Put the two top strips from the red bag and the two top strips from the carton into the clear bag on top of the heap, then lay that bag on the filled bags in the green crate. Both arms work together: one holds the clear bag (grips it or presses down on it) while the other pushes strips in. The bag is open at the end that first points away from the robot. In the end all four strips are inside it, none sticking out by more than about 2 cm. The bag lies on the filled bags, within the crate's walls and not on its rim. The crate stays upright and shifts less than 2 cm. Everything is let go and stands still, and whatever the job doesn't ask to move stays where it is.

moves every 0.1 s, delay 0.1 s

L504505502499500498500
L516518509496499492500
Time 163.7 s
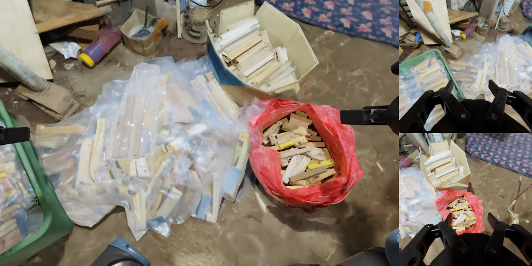C566 R586619312499588548600498506087 L401619301495588547600503506088

L534537516491498484500
L551553519485496478500
L563562516480495477500
L569564510477494479500
L567559503477495484500
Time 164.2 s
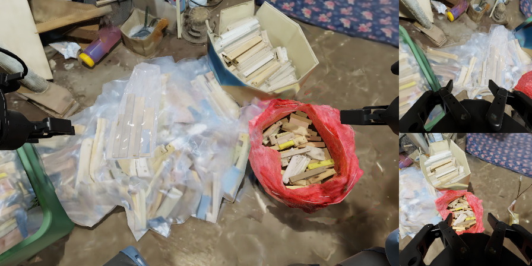C566 R586619312499588548600498506087 L420638307517594529597478514088

L557548497480496489500
L538531496486498494500
L517514497493499497500
L504504499
hold
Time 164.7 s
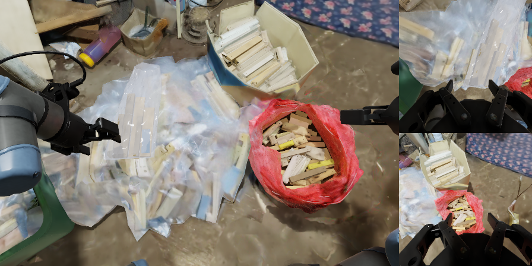C566 R586619312499588548600498506087 L439655307530595507592469524088

hold
hold
R500500500500495499460 L501505501502500496500
R500500500499490498460 L502511501503500493500
R500500500499489498460 L502512501502500492500
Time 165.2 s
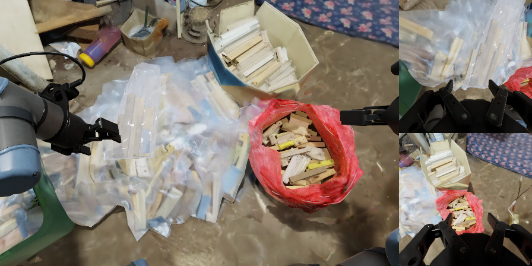C566 R586619312497588547599497512072 L440656307534594509591465524088

R499500501499488498467 L502512501502500492500
R499499500499486497482 L502513501502500490500
R499499501499484497493 L503516500503500490500
R500499500499484497500 L503515500502500491500
R500500500499484497500 L499513498501500495500
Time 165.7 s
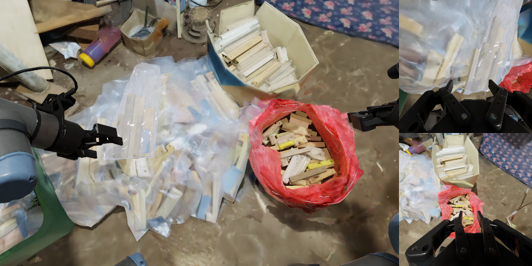C566 R586620312490589544594494533040 L441663307547588512585452522088

R500500500498483497500 L495510497
R499500500498483497500 L490506493
R500500500498483497500 L488504491
R500499500499484497500 L486502490500500499500
R500500500499484497500 L487503491
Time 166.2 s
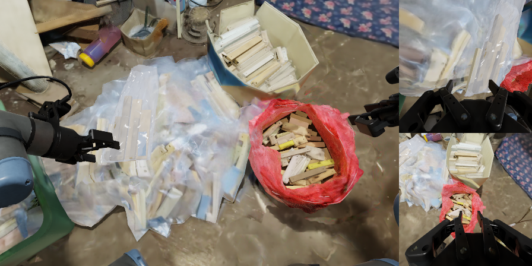C566 R586620312484591538581490557040 L437665305549586513583449522088

R499500501499490498500 L491502493
R500500500499490498500 L493502494500500499500
R500499500499490498500 L493502493
R500499500499489498500 L492502494500500498500
R499500501499490498500 L492501494
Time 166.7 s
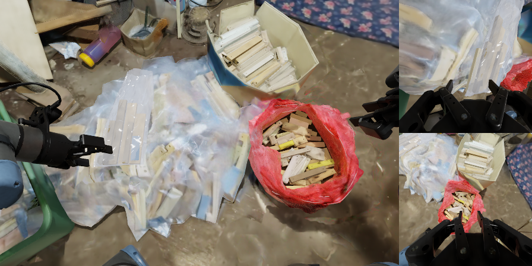C566 R586619312480592534569489571040 L433665302551585514582448522088

R500500500500491498500 L493501494500500498500
R500500500500491498500 L493501494
R500499500500493499500 L494501495501500498500
R500499501499493499500 L495502496
R500500500499494499500 L495501496500500498500
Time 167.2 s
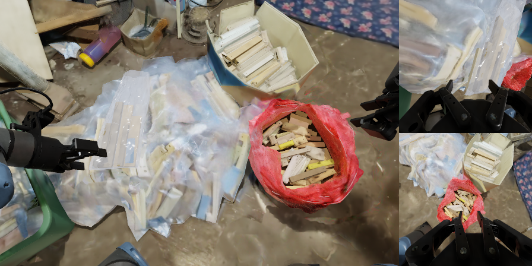C566 R586620312479593531560487579040 L431665301553584514581445521088

R500500500499494499500 L496501497
R500500500500495499500 L496501497500500498500
R500499501500495499500 L496501498
R500500500500495499500 L496501497
R500500500499496499500 L498501497
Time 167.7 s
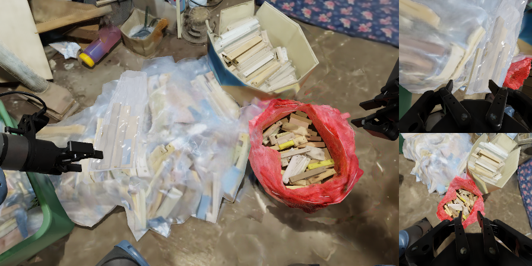C566 R586620312478593528552487584040 L428666299555582515580443521088

R500500500499497499500 L499499498500500499500
R500499501500498499500 L500498499500500498500
R500499501500497500500 L501497500
R500500500500497500500 L500497501501500498500
R500500500500497500500 L500497501
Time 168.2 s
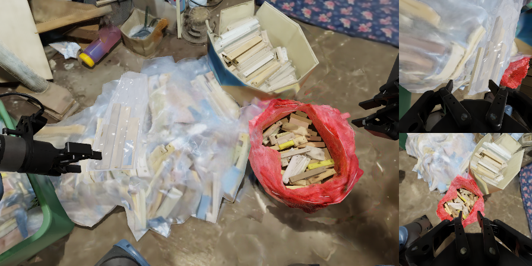C566 R586620312477594527548487587040 L428665299556581515579442521088

R500500500500497499500 L500497500
R500500500500497499500 L500497500500500499500
R500500500499497499500 L500496500
R500500501500497499500 L500496501500500498500
R500499501500496499500 L501497500
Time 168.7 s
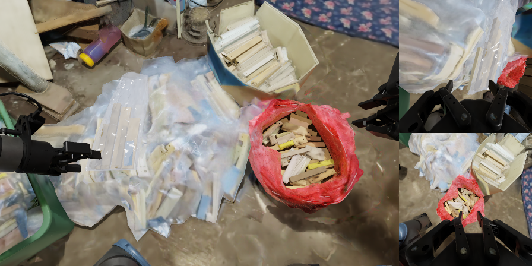C566 R586620312477594525544487589040 L429664299558580515577440521088

R500499500500497500500 L500497500501500498500
hold
hold
hold
hold
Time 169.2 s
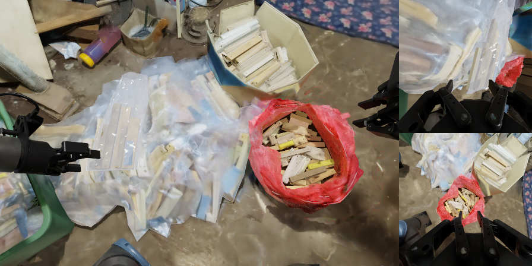C566 R586619312476594524541487590040 L429663299560579516576438520088

R499499504500498499500
R497496514500495498500
R494491529499491497500
R490488544499486496500
R486489558498481494500
R481492570498477493500
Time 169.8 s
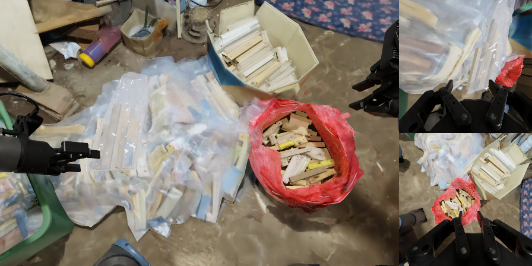C566 R583616326478596519525486596040 L429663299559579516576438520088

R477498580498475493500
R473506586498473493500
R470516589497471493500
R466526590497470494500
R465537587496470494500
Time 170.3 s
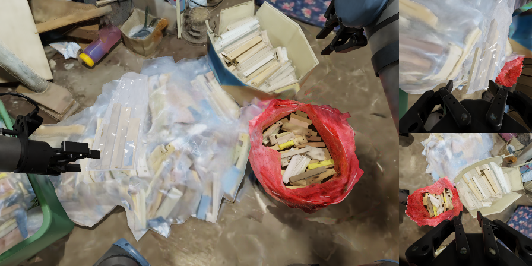C566 R572618361482598508486489598040 L429663299559579516576438520088

R464545581496471495500
R465551573496472495500
R467553562496474497500
R470552551497477497500
R475546539497481498500
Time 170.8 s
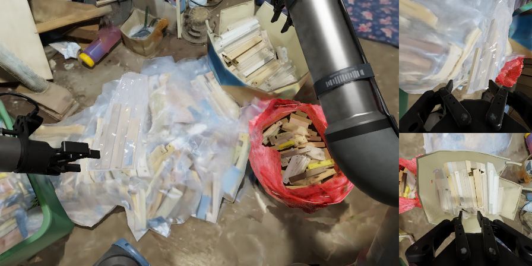C566 R555641397489599495441498581040 L429663299559579516576438520088

R481537528498486499500
R489523516498492499500
R495511507499497500500
R498503502
hold
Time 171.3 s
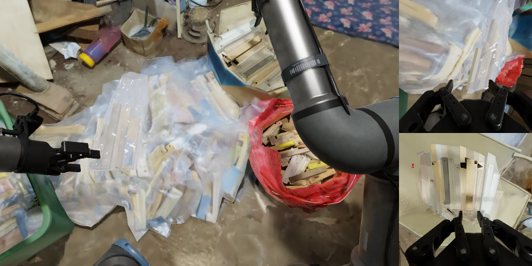C566 R550650405491599491431500572040 L429663299559579516576438520088

hold
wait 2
R500506499 L505499503502500493491
R499511498500501500500 L509497505504500486491
R498515497 L511496505505500480483
R497512497500502500500 L510497503505500480491
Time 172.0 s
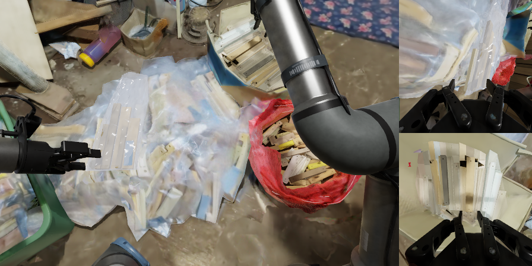C566 R550654405491599491432500573040 L431662300570569519567428517079

R497513497 L509498502505500480486
R498513497 L509499502505500480493
R498510498 L508499501505500480490
R498506498 L508500501506500480500
R499501499501500500460 L507500501506500480494
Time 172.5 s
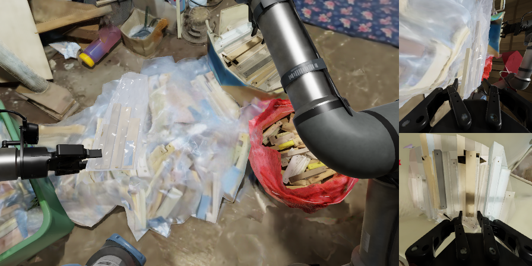C566 R549660404491599491432500574040 L435661301588542523541409510061

R499500499501500500460 L508500502505500479500
R500498499500500500460 L505496501505500481494
R499498499500500499475 L502493501506500484500
R500497499500500500478 L500491500506500487489
R500499500500500500478 L500492501505500489492
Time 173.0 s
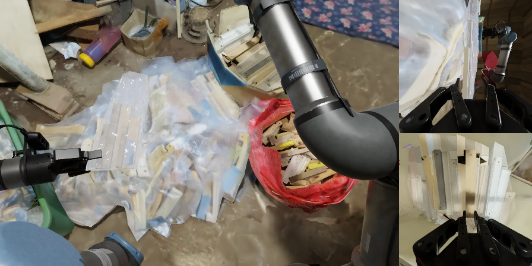C566 R549661404491599491432500574021 L437659301596514525514401502055

R501492500500500500478 L500495500502500494460
R501486501 L500497500501500498460
R502484502501500500490 L500499500500500500460
R501486502 L500500500500500500461
R502486501501500500490 L500499500500500500461
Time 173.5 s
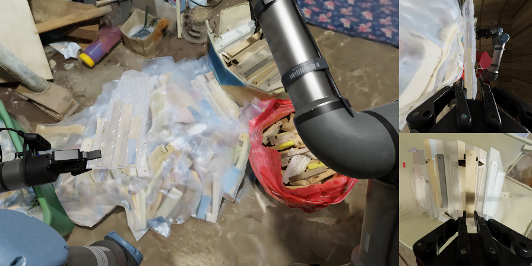C566 R550655404491599492432499574021 L437657301596508526508400499039

R501484501 L500498500500500500461
R502486502501500500490 L500492500
R501485502 L500488500
R502486502501500500490 L500485499499507499490
R502485502 L501485499499514499490
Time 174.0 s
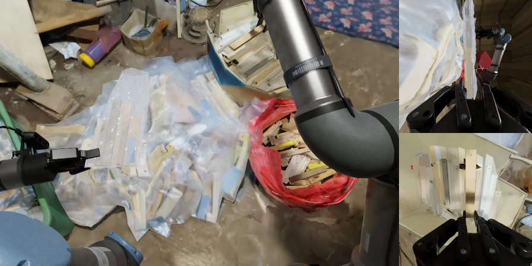C566 R550648405490599494432498574021 L437654301597508525508400499039

R502492501 L501486498499519498490
R501498501 L502486498499519498490
R500502500 L501486497499519498490
L502486498499520498490
L501486498499520498490
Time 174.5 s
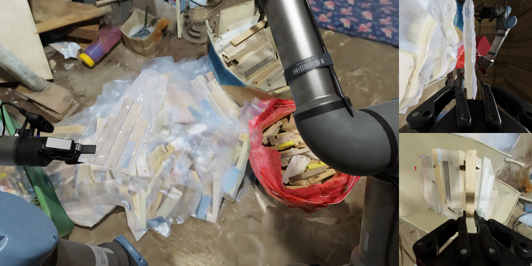C566 R550645405491599494432498574021 L437647300600505494505400499039

L501486498499519498490
L501486498499519498490
L501487498499518498490
L501492499499512499490
L500492498499511499490
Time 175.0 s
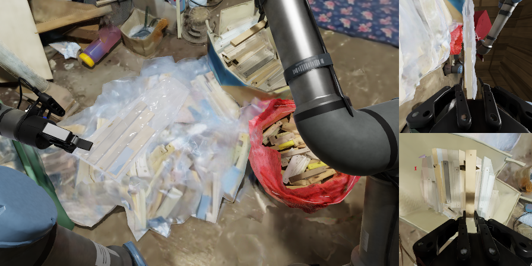C566 R550645405491599494432498574021 L437641300595503468503400499039

L500492498499512499490
L501491499499513499490
L501492499500511499490
L501492499500510499490
L500492499500511498490
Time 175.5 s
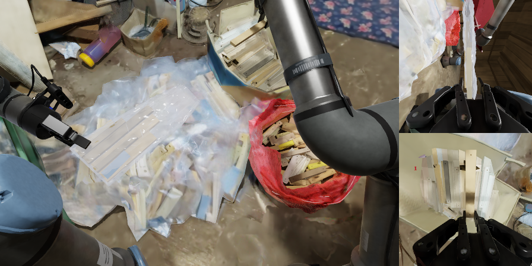C566 R550646405491599494432498574021 L437637299587501450501400500039

L500494499499509499490
L500494499499508499490
L501495499499507499490
L501495500499507499490
L500496500500506499490
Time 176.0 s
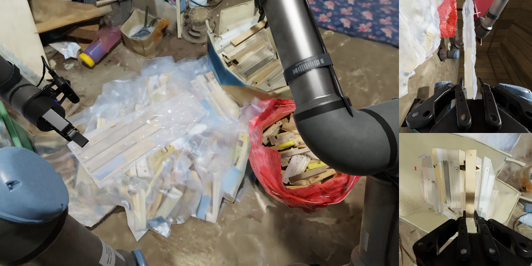C566 R550646405491599494432498574021 L437634298580499439500400501039

L500496500500506500490
L500497499500505499490
L501497499499504499490
L501498499499504499490
L501497500499504500490
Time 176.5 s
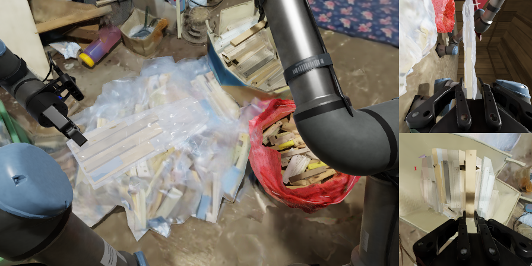C566 R550646405491599494432498574021 L437632298575499434499400501039

L500498500500504500490
L500497500500504500490
L500498500500504499490
L501497500499504499490
L501498500499504499490
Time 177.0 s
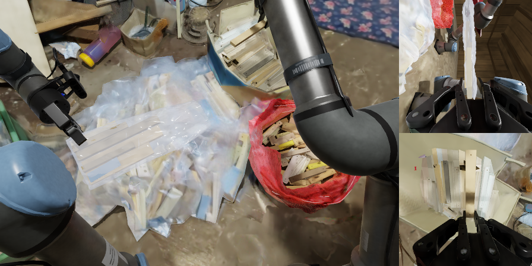C566 R550646405491599494432498574021 L437631298571498429499400501039

L501497500499504500490
L500498500500504500490
L500497500500503500490
L500498500500503499490
hold
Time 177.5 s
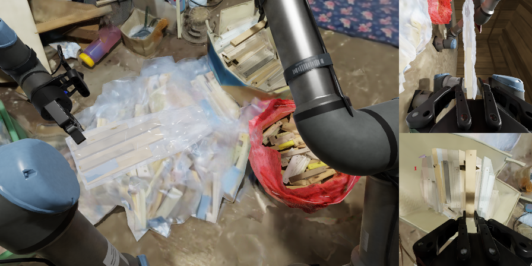C566 R550646405491599494432498574021 L437630298567498426499400501039

hold
hold
hold
R497497496501501500490
R491491485501502499490
R482480469501504498490
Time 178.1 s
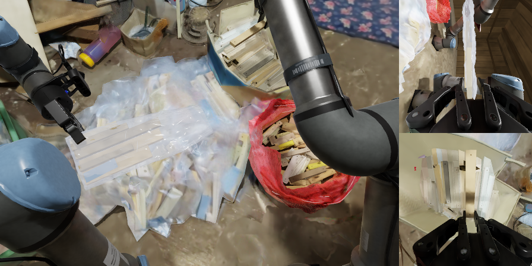C566 R550645404491599494433498574021 L437630298566497425498400502039

R475471452501505497490
R471467437501507497490
R472468425502508497490
R477472417502509497490
R484479413502509496490
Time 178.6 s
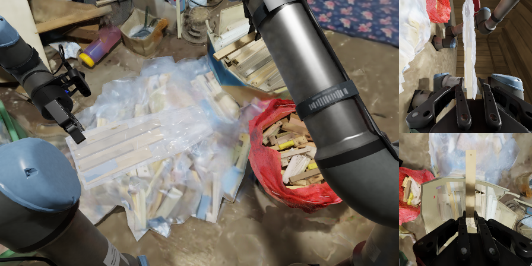C566 R537633375496600497442500581021 L437630298566497425498400502039

R490486415502509496490
R496493422503508497490
R501499433503506498490
R504502448502505499490
R503502468501503499490
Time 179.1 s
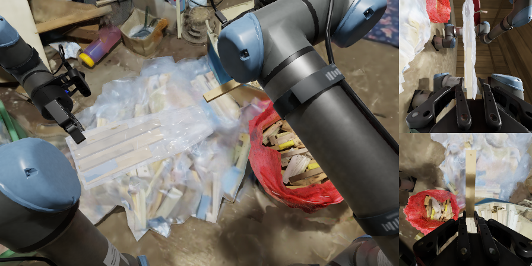C566 R535630341500600500451500587021 L437630298566497425498400502039

R502500486
R501499497
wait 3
R496499496
R491499493
R487500491
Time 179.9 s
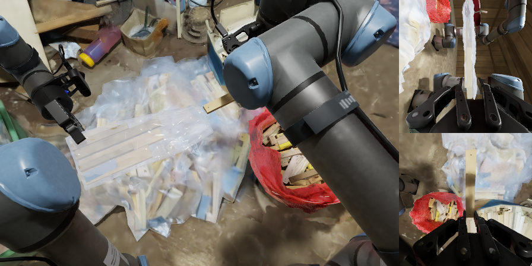C566 R534630337501600500452500588021 L437630298566497425498400502039

R487500492
R487500492
R487500492
R487500492
R486500492
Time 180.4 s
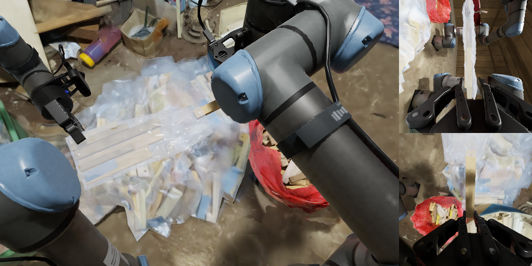C566 R528630333501600500452500588021 L437630298566497425498400502039

R486500492
R487500492
R487500492
R487500492
R487500492
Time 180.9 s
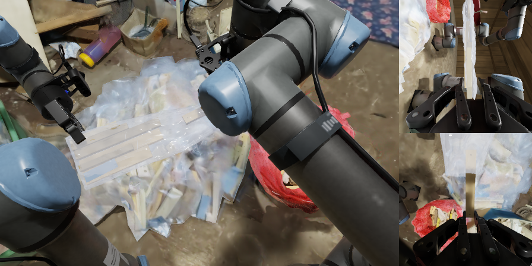C566 R521630330501600500452500588021 L437630298566497425498400502039

R487500492
R486500492
R486500492
R487500492
R487500493
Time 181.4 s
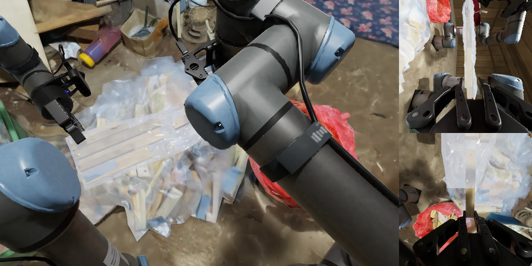C566 R515630327501600500452500588021 L437630298566497425498400502039

R487501493
R486502492
R486503492
R486504493
R488505494
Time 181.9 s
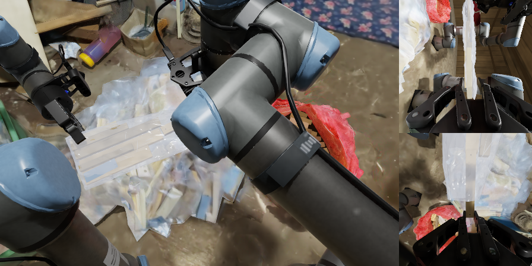C566 R509631323501600501452500588021 L437630298566497425498400502039

R488505494
R491504495
R494502497
R496502498
R497502498500501500514
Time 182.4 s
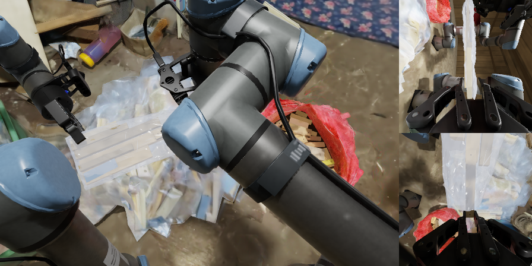C566 R506632321501600501452500588021 L437630298566497425498400502039

R497502499500501500510
R500495500500500500510
R502489502500500500506
R504485502
R504485503
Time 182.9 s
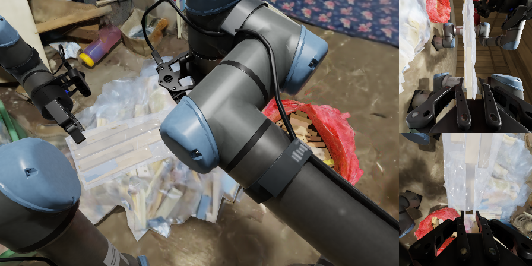C566 R506629321501600501453500588031 L437630298566497425498400502039

R504485503
R504485503
R503491502
R501496501
hold
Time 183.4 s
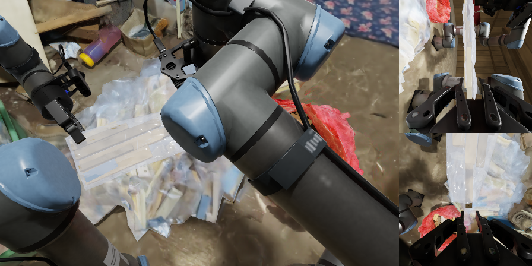C566 R507624322501600501453500588031 L437630298566497425498400502039

hold
R501501505500499500500
R505505518499498500500
R512510537497496501500
R521516556496494502500
R531521571495492503500
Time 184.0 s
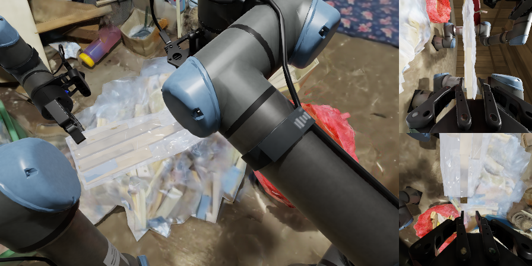C566 R511627334500600498449502586031 L437630298566497425498400502039

R543528581495492503500
R555533586495491505500
R566538585496491506500
R573540580497491507500
R575540570498493506500
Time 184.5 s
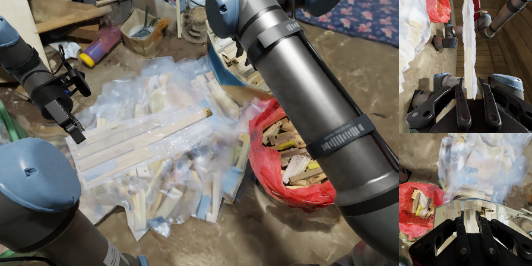C566 R534640368494599491438503579031 L437630298566497425498400502039

R570537556498494506500
R557530541499495505500
R537519524499497503500
R516508510
R504502502
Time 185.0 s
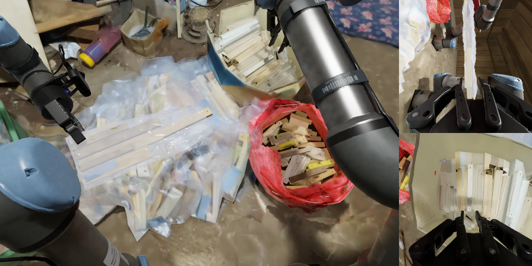C566 R561653389488598488432501574031 L437630298566497425498400502039

hold
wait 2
R499505500
R498509500
R497512499
R496512499
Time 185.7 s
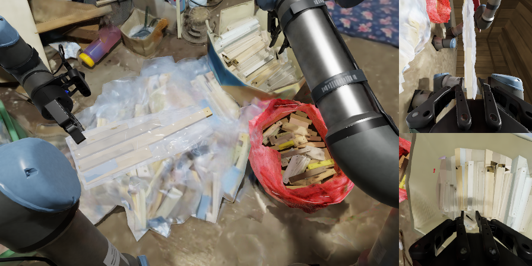C566 R560656389487598488432501574031 L437630298566497425498400502039

R497511499
R497510499
R498510498
R497510498
R498507498
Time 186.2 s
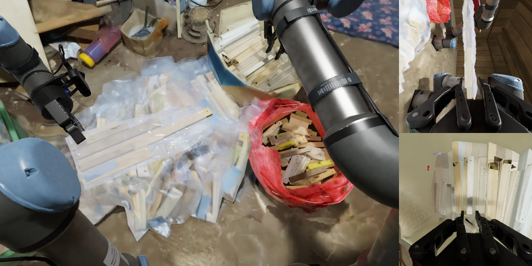C566 R559662388488598487432501574031 L437630298566497425498400502039

R498505499
R499502499501501500468
R499500500501501500468
R499498499500500500469
R500498500500500500483
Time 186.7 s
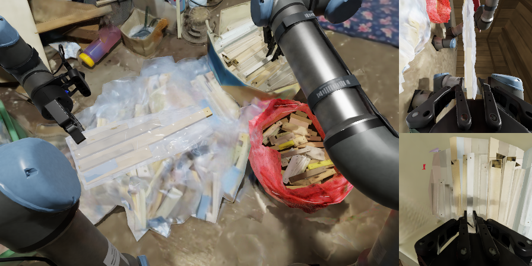C566 R559664388487598488433500574015 L437630298566497425498400502039

R500497500500500500486
R500498500500500500486
R501492500500500500486
R501487502
R502483502
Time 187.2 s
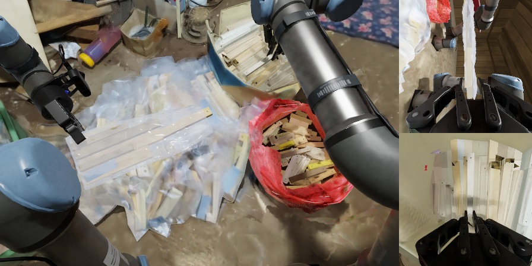C566 R559662388487598488433501574014 L437630298566497425498400502039

R503483502
R503485502
R502485503
R502485502
R503484502
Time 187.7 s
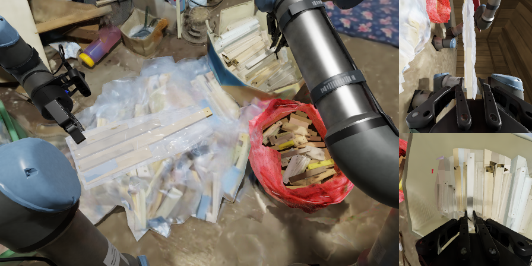C566 R560654389487598488433500574014 L437630298566497425498400502039

R503484502
R503485502
R502491501
R501496501
hold
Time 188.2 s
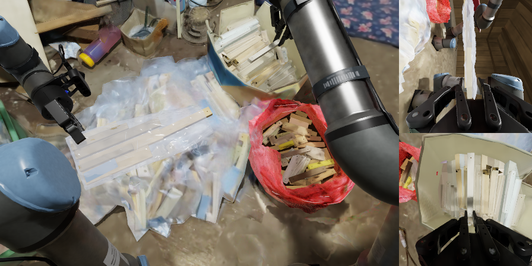C566 R561649390487598488433500574014 L437630298566497425498400502039

hold
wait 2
R496496494
R484486477501502497490
R468472452502506495490
R458461428503509493490
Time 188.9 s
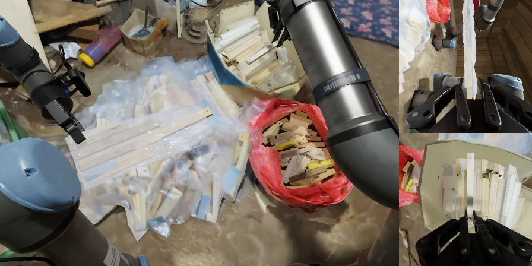C566 R557646385489599488434502575014 L437630298566497425498400502039

R459460411504510493490
R466465403505511493490
R476474403507511494490
R485484413507510496490
R494493430506508497490
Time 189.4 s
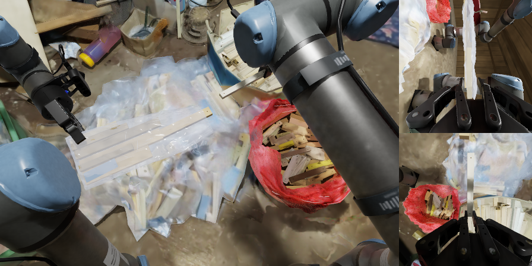C566 R541631340499600498449502586014 L437630298566497425498400502039

R498497456503505498490
R500499481501503499490
R500499496
hold
hold
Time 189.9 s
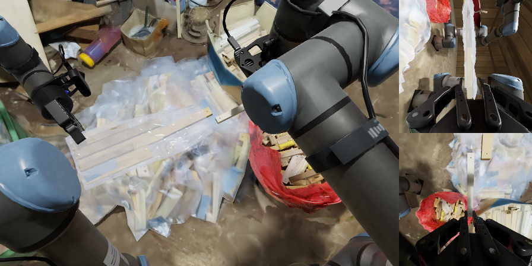C566 R540630330501600500453500588014 L437630298566497425498400502039

hold
R495500496
R490500494
R486500492
R487500492
R487500491
R487500491
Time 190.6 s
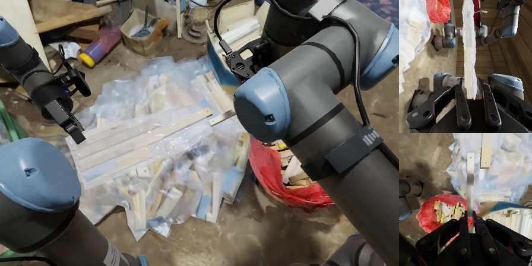C566 R535630327501600500453500588014 L437630298566497425498400502039

R486500492
R486500492
R486500492
R487500491
R487500491
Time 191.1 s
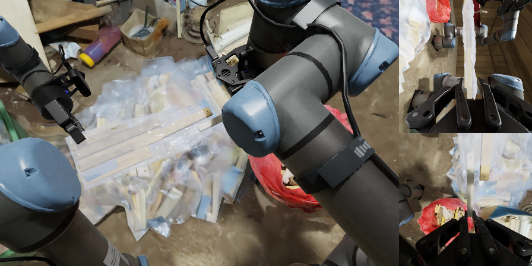C566 R529630324501600500453500588014 L437630298566497425498400502039

R487500491
R486500492
R487500492
R487500492
R487500492
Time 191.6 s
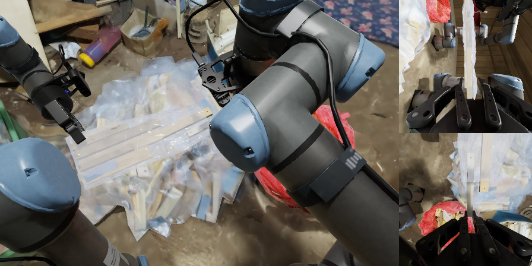C566 R523631320501600500453500588014 L437630298566497425498400502039

R486500492
R486500492
R486500492
R487501492
R487502492
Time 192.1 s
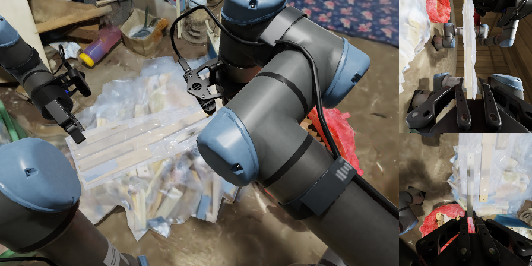C566 R517631317501600500453500588014 L437630298566497425498400502039

R486504492
R491503495
R492504495
R492504496
R491504495
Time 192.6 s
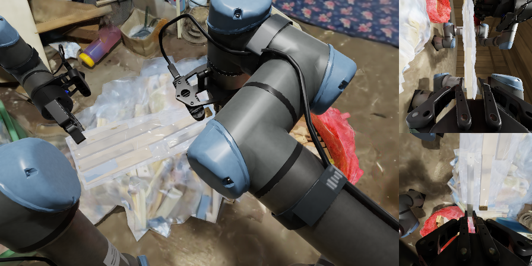C566 R512632314501600500453500588014 L437630298566497425498400502039

R494502497
R496501497
R497500498500500500514
R497500499500500500510
R500495500500500500510
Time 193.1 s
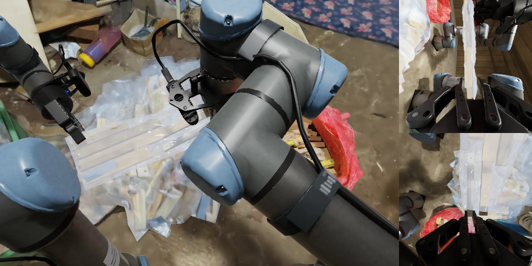C566 R510632313501600500453500588020 L437630298566497425498400502039

R502489501
R504485502500499500508
R504484503500499500510
R504485503500500500510
R504485503
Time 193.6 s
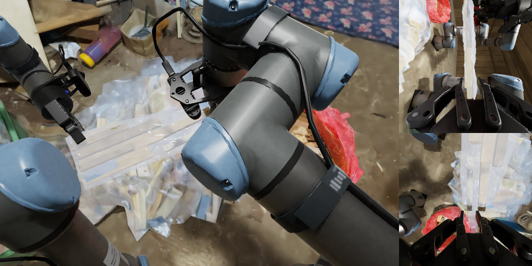C566 R511626314501600500453500588034 L437630298566497425498400502039

R503491501
R501496501
hold
hold
R507505503
R526521512500502500500
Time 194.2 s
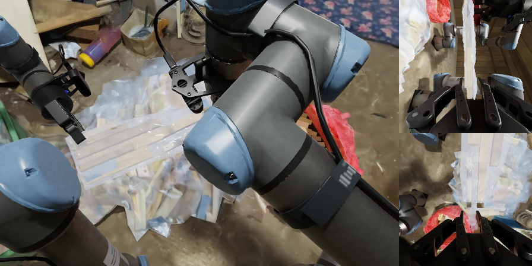C566 R512624315501600500453500588034 L437630298566497425498400502039

R555544522500505500500
R582564526500508500500
R602578519500510501500
R613584506500511501500
R613583491500511501500
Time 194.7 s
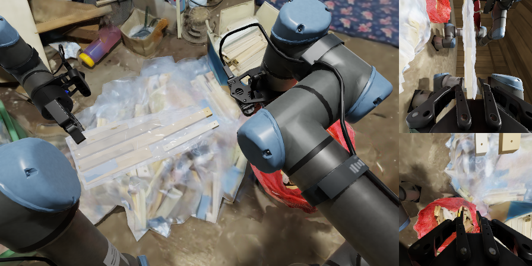C566 R544649323501600500463500593034 L437630298566497425498400502039

R601575480500509500500
R579560475500507500500
R550538480500505500500
R522517490
R505504497
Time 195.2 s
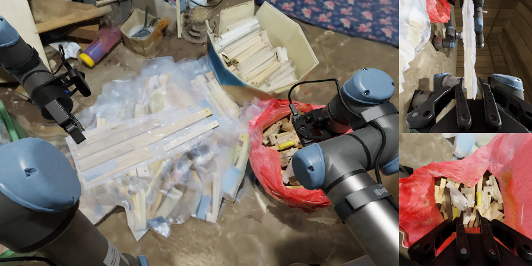C566 R582678314500600500475500597034 L437630298566497425498400502039

hold
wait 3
R500506501
R499511502
R499515503
R498515503
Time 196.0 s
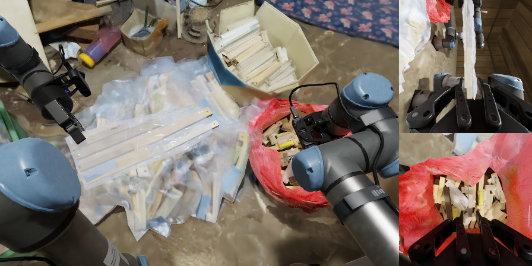C566 R581680315500600500475500597034 L437630298566497425498400502039

R499516503
R498516503
R499516502
R500516501
R500513500
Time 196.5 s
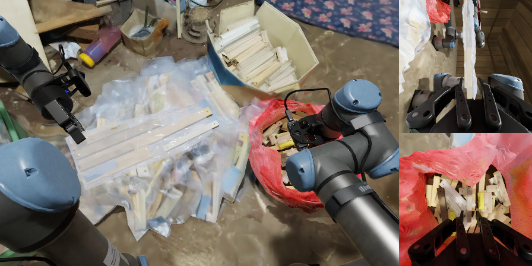C566 R581688316500600500475500597034 L437630298566497425498400502039

R500509500
R500505500500501500466
R500503500500501500466
R500501500500500500466
R500501500500500500481
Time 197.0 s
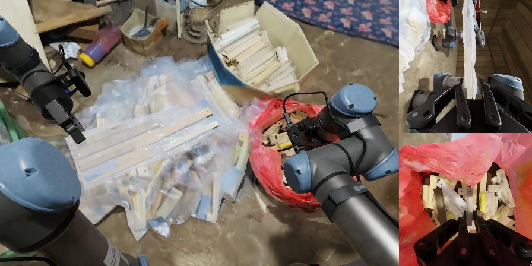C566 R581690316500600500476500597012 L437630298566497425498400502039

R500500500500500500487
R500499500500500500487
R500493500500500500487
R500487500
R500482501
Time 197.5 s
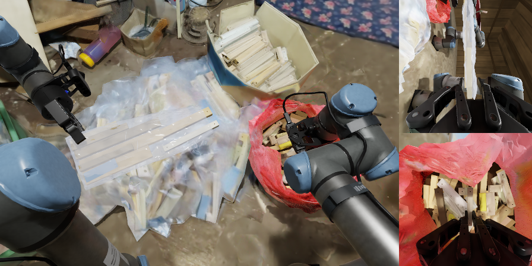C566 R581689316500600500476500597012 L437630298566497425498400502039

R500482501
R500482501
R500483501
R500483501
R500483501
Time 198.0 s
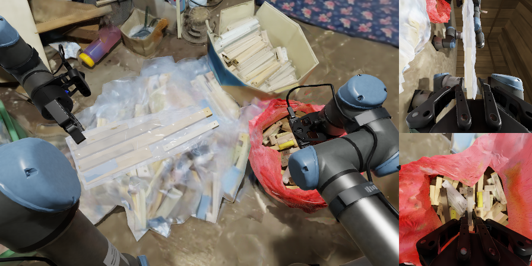C566 R581681316500600500476500597012 L437630298566497425498400502039

R500488500
R500494500
hold
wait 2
R494494504500499500490
R479480512500497500490
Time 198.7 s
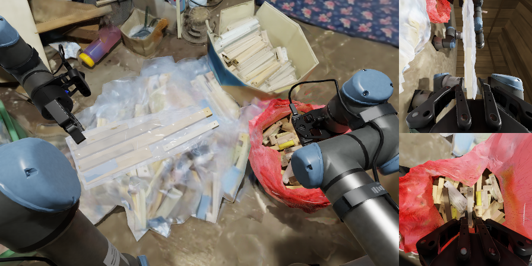C566 R580678316500600500476500597012 L437630298566497425498400502039

R456460520500494500490
R435442524500491500490
R420431521500490500490
R413426514500489500490
R414426503500489500490
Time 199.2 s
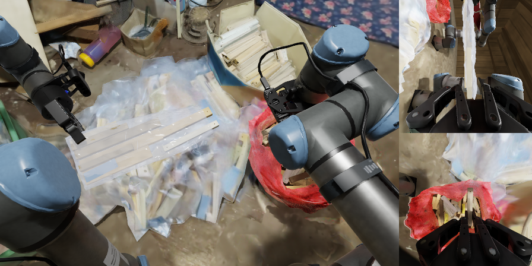C566 R556655324500600500465500594012 L437630298566497425498400502039

R424433495500490500490
R440447490500492500490
R462467492500495500490
R483486496
R496497499
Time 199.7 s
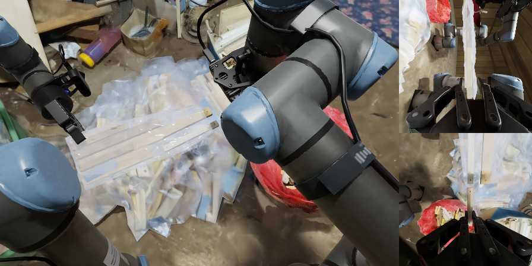C566 R527630323500600500453500588012 L437630298566497425498400502039

hold
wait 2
R495500498
R490500495
R486500493
R486500492499500499490
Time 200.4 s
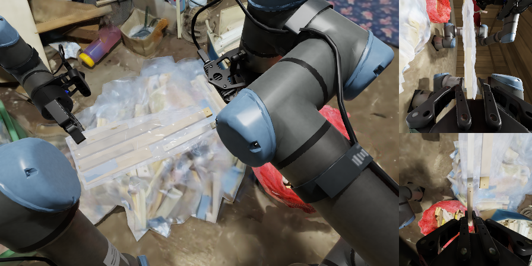C566 R524630321500600500453500588012 L437630298566497425498400502039

R487500492
R487499493
R486500493
R486500493
R486501493
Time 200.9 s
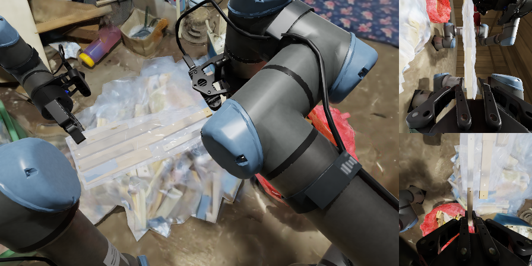C566 R518630318501600500453501588012 L437630298566497425498400502039

R486501493
R486501493
R486501493
R486501493
R486501493
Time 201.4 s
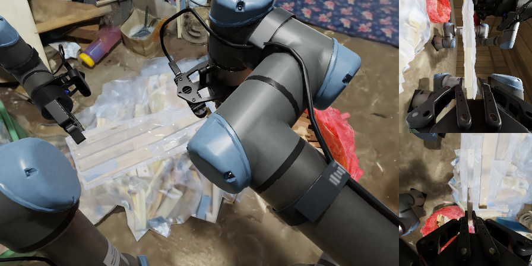C566 R512630314501600499453501588012 L437630298566497425498400502039

R489501495
R493501497
R496500499500500500514
R498500499500500500510
R504500503500500500510
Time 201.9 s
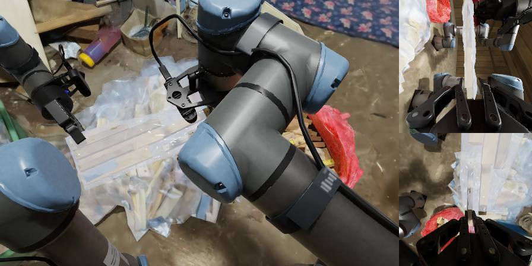C566 R509630313501600500453501588019 L437630298566497425498400502039

R510501506
R515501508
R514501507
R514500507
R514500508
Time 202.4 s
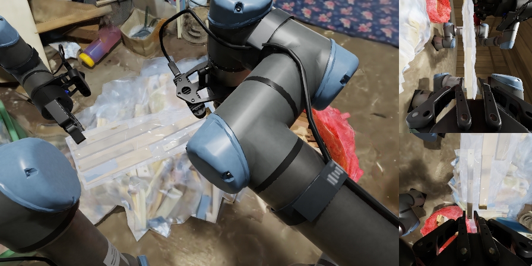C566 R514630316501600499453501588022 L437630298566497425498400502039

R515501508
R515501508
R510506505500500500481
R506511503500500500481
R497510498500500500482
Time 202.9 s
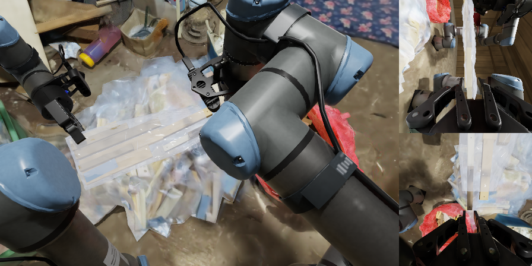C566 R519632318501600499453501588008 L437630298566497425498400502039

R491505495
R486501492
R485501492
R490501494
R490501495
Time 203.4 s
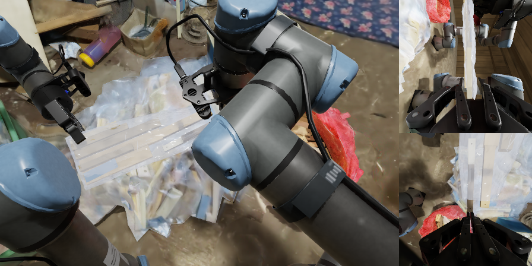C566 R515634316501600499453501588004 L437630298566497425498400502039

R489501495
R487501493
R488500494
R490500495
R495494498
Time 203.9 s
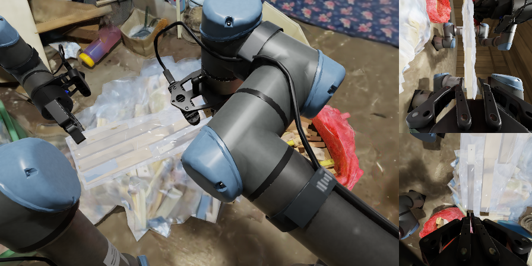C566 R510634313501600499453501588004 L437630298566497425498400502039

R500489501
R503485502500500500529
R504485503500500500529
R504485503500500500528
R505485503500500500517
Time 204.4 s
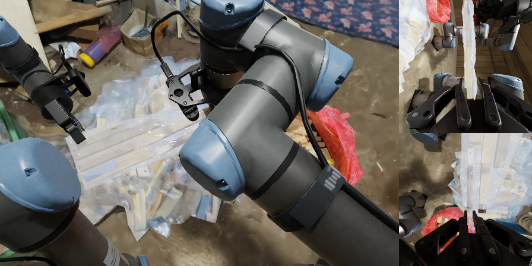C566 R511628314501600499453501588027 L437630298566497425498400502039

R503491502500500500505
R501496501
hold
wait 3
R509506503
R533521510499502499500
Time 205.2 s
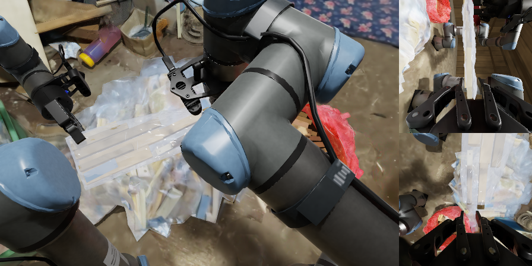C566 R512626314501600499453501588033 L437630298566497425498400502039

R568542515498505498500
R600561514497507497500
R620574503496508497500
R628581487495508497500
R623581470494508498500
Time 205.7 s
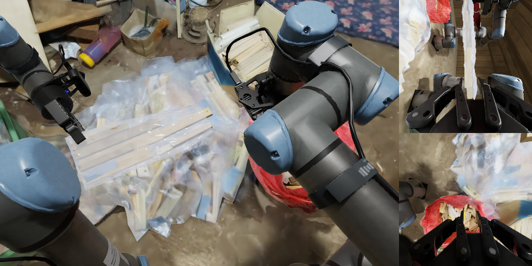C566 R555653317505600494462508592033 L437630298566497425498400502039

R608573459494507499500
R582559458495506500500
R551538469497504501500
R521517485
R505504496
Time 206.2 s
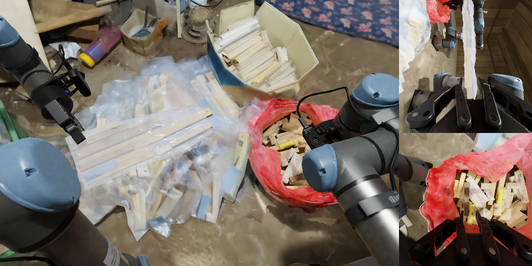C566 R589677302504599486470514594033 L437630298566497425498400502039

hold
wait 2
R500505498
R500511497
R500515497
R500516498
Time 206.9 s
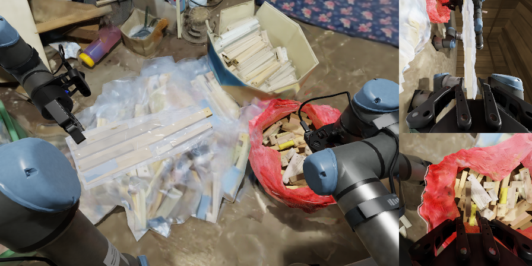C566 R589680301504599487470514594033 L437630298566497425498400502039

R500516498
R500516497
R500516497
R500516497
R500512498
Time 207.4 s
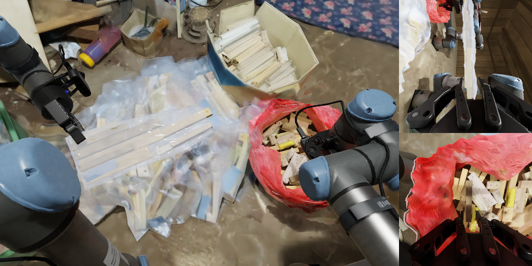C566 R590687300504599487470514594033 L437630298566497425498400502039

R500509499
R500505500500500500467
R500503499500500500467
R500501499500500500467
R500500499500500500482
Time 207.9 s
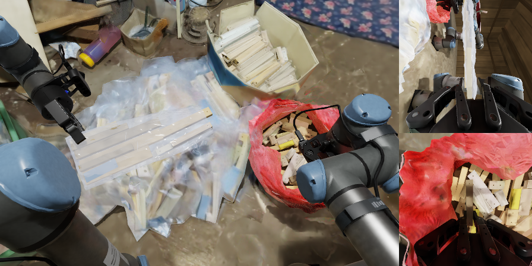C566 R590690300504599487470514594017 L437630298566497425498400502039

R500499500500500500483
R500498500500500500483
R499493501500500499483
R499487502
R499483503
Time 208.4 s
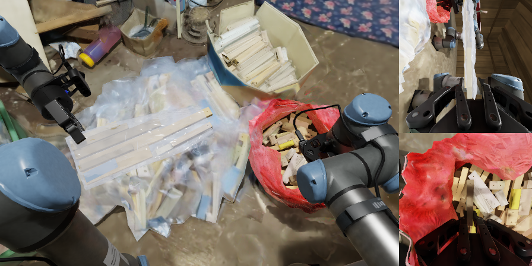C566 R589688300504599486470514594017 L437630298566497425498400502039

R500483503
R500483503
R500484503
R499484503
R499484502
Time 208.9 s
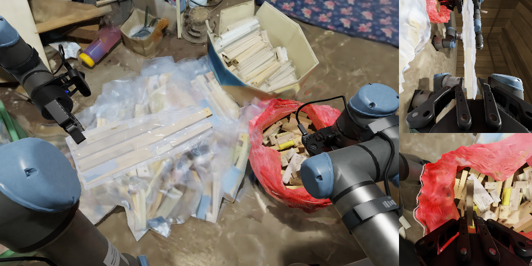C566 R589680301505599486470514594017 L437630298566497425498400502039

R500489501
R500494501
hold
hold
hold
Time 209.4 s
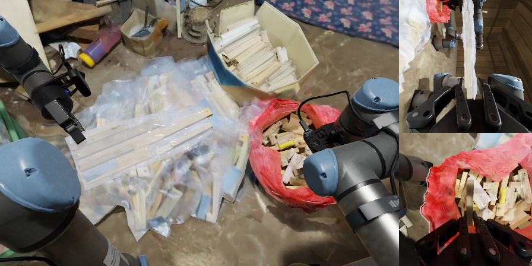C566 R589678301505599487470514594017 L437630298566497425498400502039

hold
R496496504
R485485516501498500490
R469469531501497501490
R451454544502495501490
R436443549502494501490
R424438549502493500490
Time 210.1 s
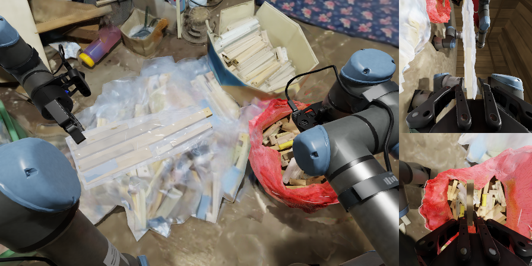C566 R573662316505599489465512593017 L437630298566497425498400502039

R417436544502493501490
R414439536502494501490
R418445526502494501490
R427454517501495501490
R443465510501496501490
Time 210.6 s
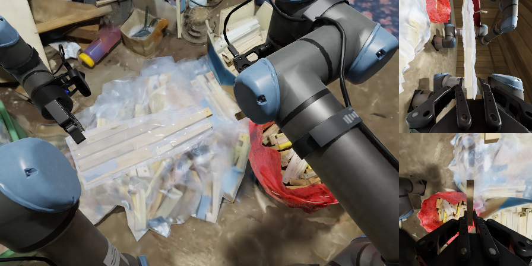C566 R536635332504600493455508589017 L437630298566497425498400502039

R463478505
R484491502
R496499501
hold
hold
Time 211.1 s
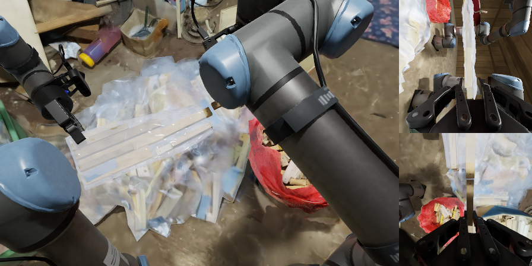C566 R527630333504600494454507588017 L437630298566497425498400502039

hold
R495501497
R490501495
R486500492
R487499493500499500490
R487499492
R487500492
R487500492
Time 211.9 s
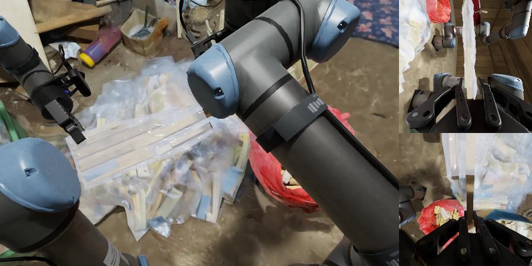C566 R521630330504600493453508588017 L437630298566497425498400502039

R487500492
R487499492
R487499492
R487499492
R487499492
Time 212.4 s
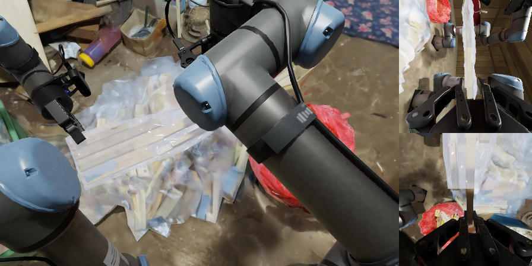C566 R515630327504600493453508588017 L437630298566497425498400502039

R487499492
R487499493
R487500493
R487500493
R486501492
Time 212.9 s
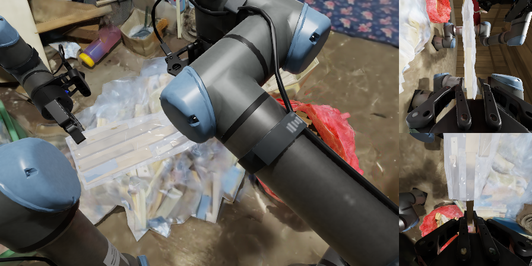C566 R509630323504600494453508588017 L437630298566497425498400502039

R486502492
R490501494
R494501496
R497500498499500500514
R498500499499500500511
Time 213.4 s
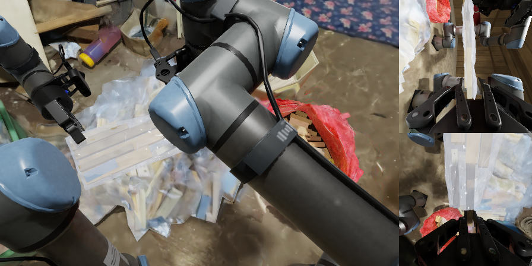C566 R505630321504600493453508588017 L437630298566497425498400502039

R504500503501500501511
R510501506504500502505
R514501508505500503500
R515500507505500503500
R515500507503500502500
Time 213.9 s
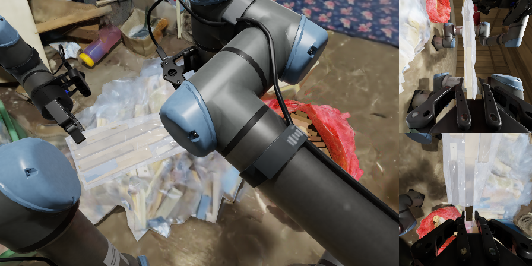C566 R509631323501600498453502588027 L437630298566497425498400502039

R515500507
R514500508
R514500507
R510505505500500500476
R506511502500500500476
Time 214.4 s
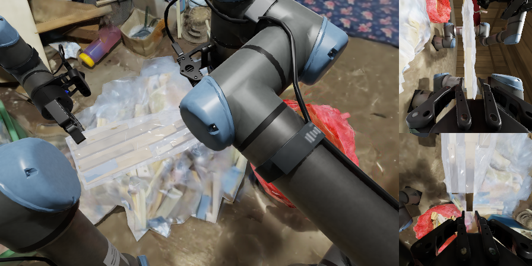C566 R515631327500600499453501588027 L437630298566497425498400502039

R497509498500500500477
R490504494500500500491
R485500492
R485501492
R490501494
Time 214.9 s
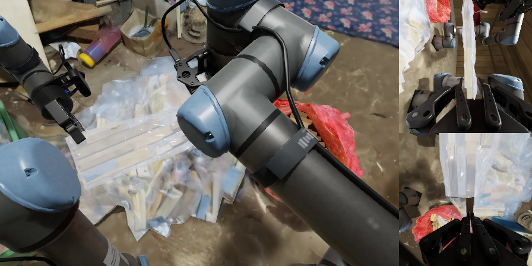C566 R512634325501600499453501588004 L437630298566497425498400502039

R490500494
R489500494
R487500493
R488500493
R490500494
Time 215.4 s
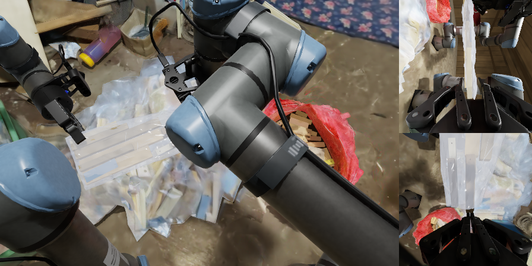C566 R506634322501600499453501588004 L437630298566497425498400502039

R495494497
R500488501
R504484502500500500540
R504485502500500500540
R504485502500500500540
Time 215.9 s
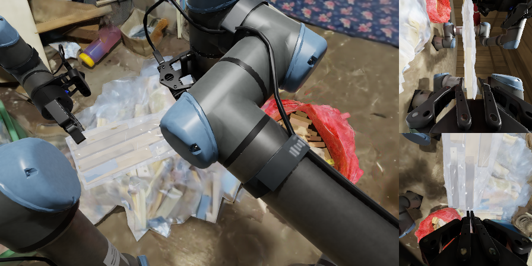C566 R506630322501600499453501588010 L437630298566497425498400502039

R504484503500500500540
R503490502500499500540
R501496501500499500540
R500500500500500500536
R500500500500500500525
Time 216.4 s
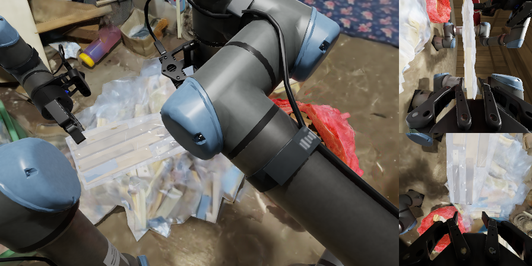C566 R507626322500600499452501588074 L437630298566497425498400502039

R500500500500500500513
hold
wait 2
L497501501500499500490
L487503505501496500490
L471506510502491501490
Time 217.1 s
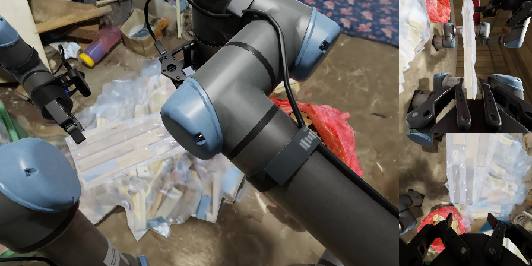C566 R507626322500600499452501588087 L436630298567497426498400502039

L454509515503486501490
L439512517503482501490
L425515516504478501490
L412517511504475502490
L400519503505473503490
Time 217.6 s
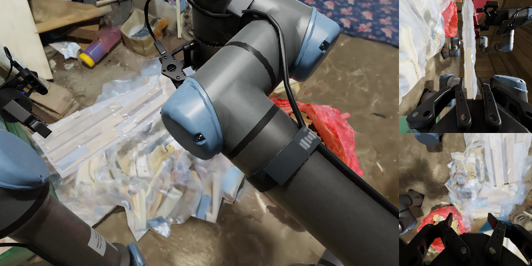C566 R507626322500600499452501588087 L407636305586502449500400496039

L391521493505471504490
L385522481505469504490
L383523468505468504490
L385523455505469505490
L389523443504469505490
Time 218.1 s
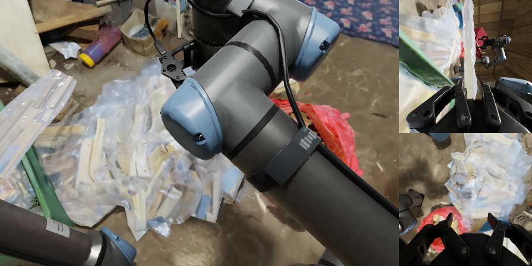C566 R507626322500600499452501588087 L355645296599511495510401490039

L396522433503470505490
L406522426503471505490
L418520422503474506490
L432518423502476505490
L445516429501480504490
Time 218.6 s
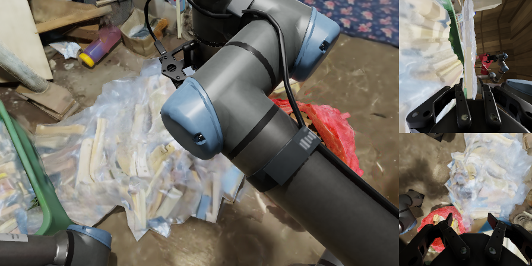C566 R507626322500600499452501588087 L314655263590518539523403493039

L458514439501483503490
L470510452501488503490
L482506470500492502490
L492503487500497501490
L498502497
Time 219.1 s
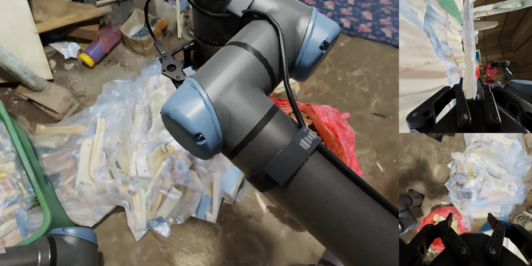C566 R507626322500600499452501588087 L301659244581521554527404497039

hold
hold
hold
L500506499498500499490
L500511499496500499490
L500515500495499498490
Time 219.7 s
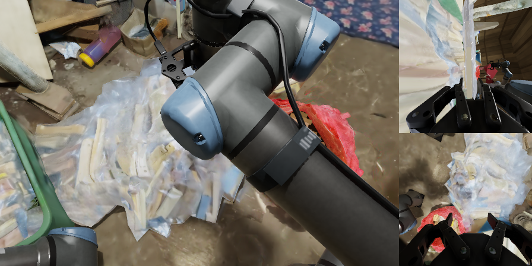C566 R507626322500600499452501588087 L301661243582521554526404499039

L500516500495500498490
L500515501495500498490
L500516500495500498490
L500512501496500499490
L500510500
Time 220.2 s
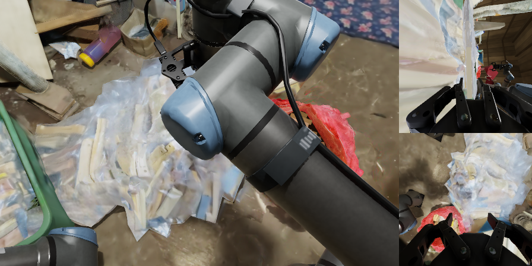C566 R507626322500600499452501588087 L301667243582523553524403506039

L500505500499500500540
L501503500499500499540
L500501501499500499540
L500500500500500500540
L500500501500500500529
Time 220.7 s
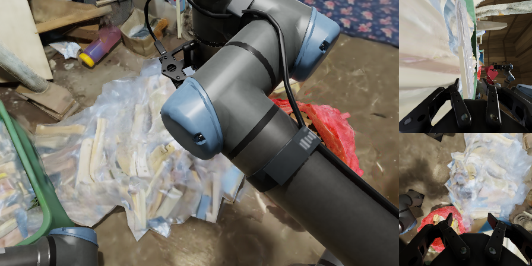C566 R507626322500600499452501588087 L301669243582524552523403507072

L500500500500500500516
hold
hold
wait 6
L495498497
L491497494
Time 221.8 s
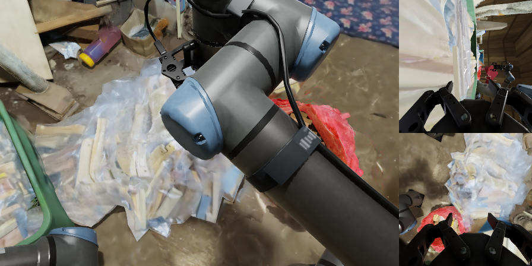C566 R507626322500600499452501588087 L301668243582524552523403507088

L487497492
L488498492
L488497492
L489496492
L492498495
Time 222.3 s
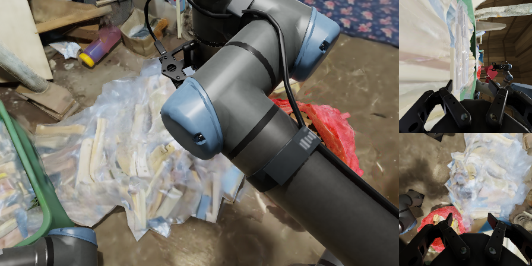C566 R507626322500600499452501588087 L295666240582524552523403508088

L494495496
L495492497
L495487496
L496487497
L497487497
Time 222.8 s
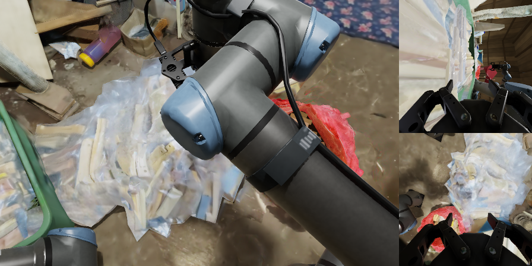C566 R507626322500600499452501588087 L293662238582524552523403508088

L496487497
L496487497
L496487497
L498492498
L499497499
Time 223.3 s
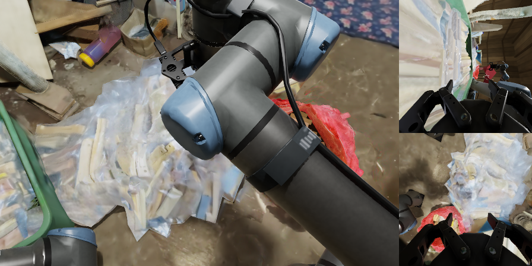C566 R507626322500600499452501588087 L291656237582524552523403508088

hold
hold
hold
hold
hold
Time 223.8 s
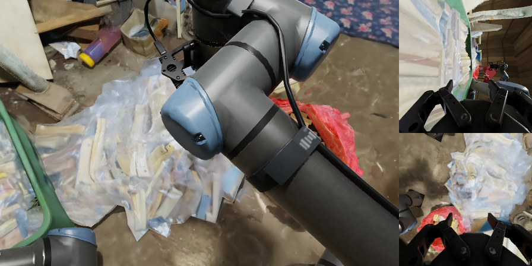C566 R507626322500600499452501588087 L291656237582524552523403507088

hold
hold
hold
hold
hold
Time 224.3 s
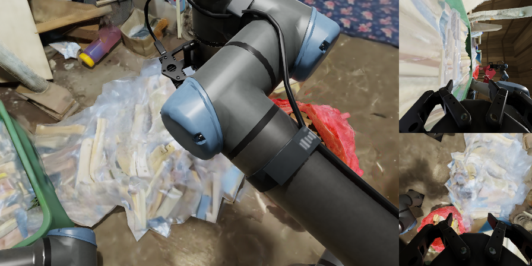C566 R507626322500600499452501588087 L291656237582524552523403507088

hold
hold
hold
hold
hold
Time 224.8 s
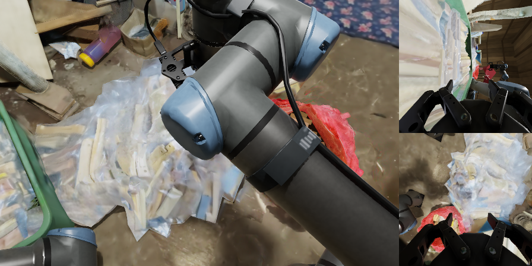C566 R507626322500600499452501588087 L291656237582524552523403507088

done
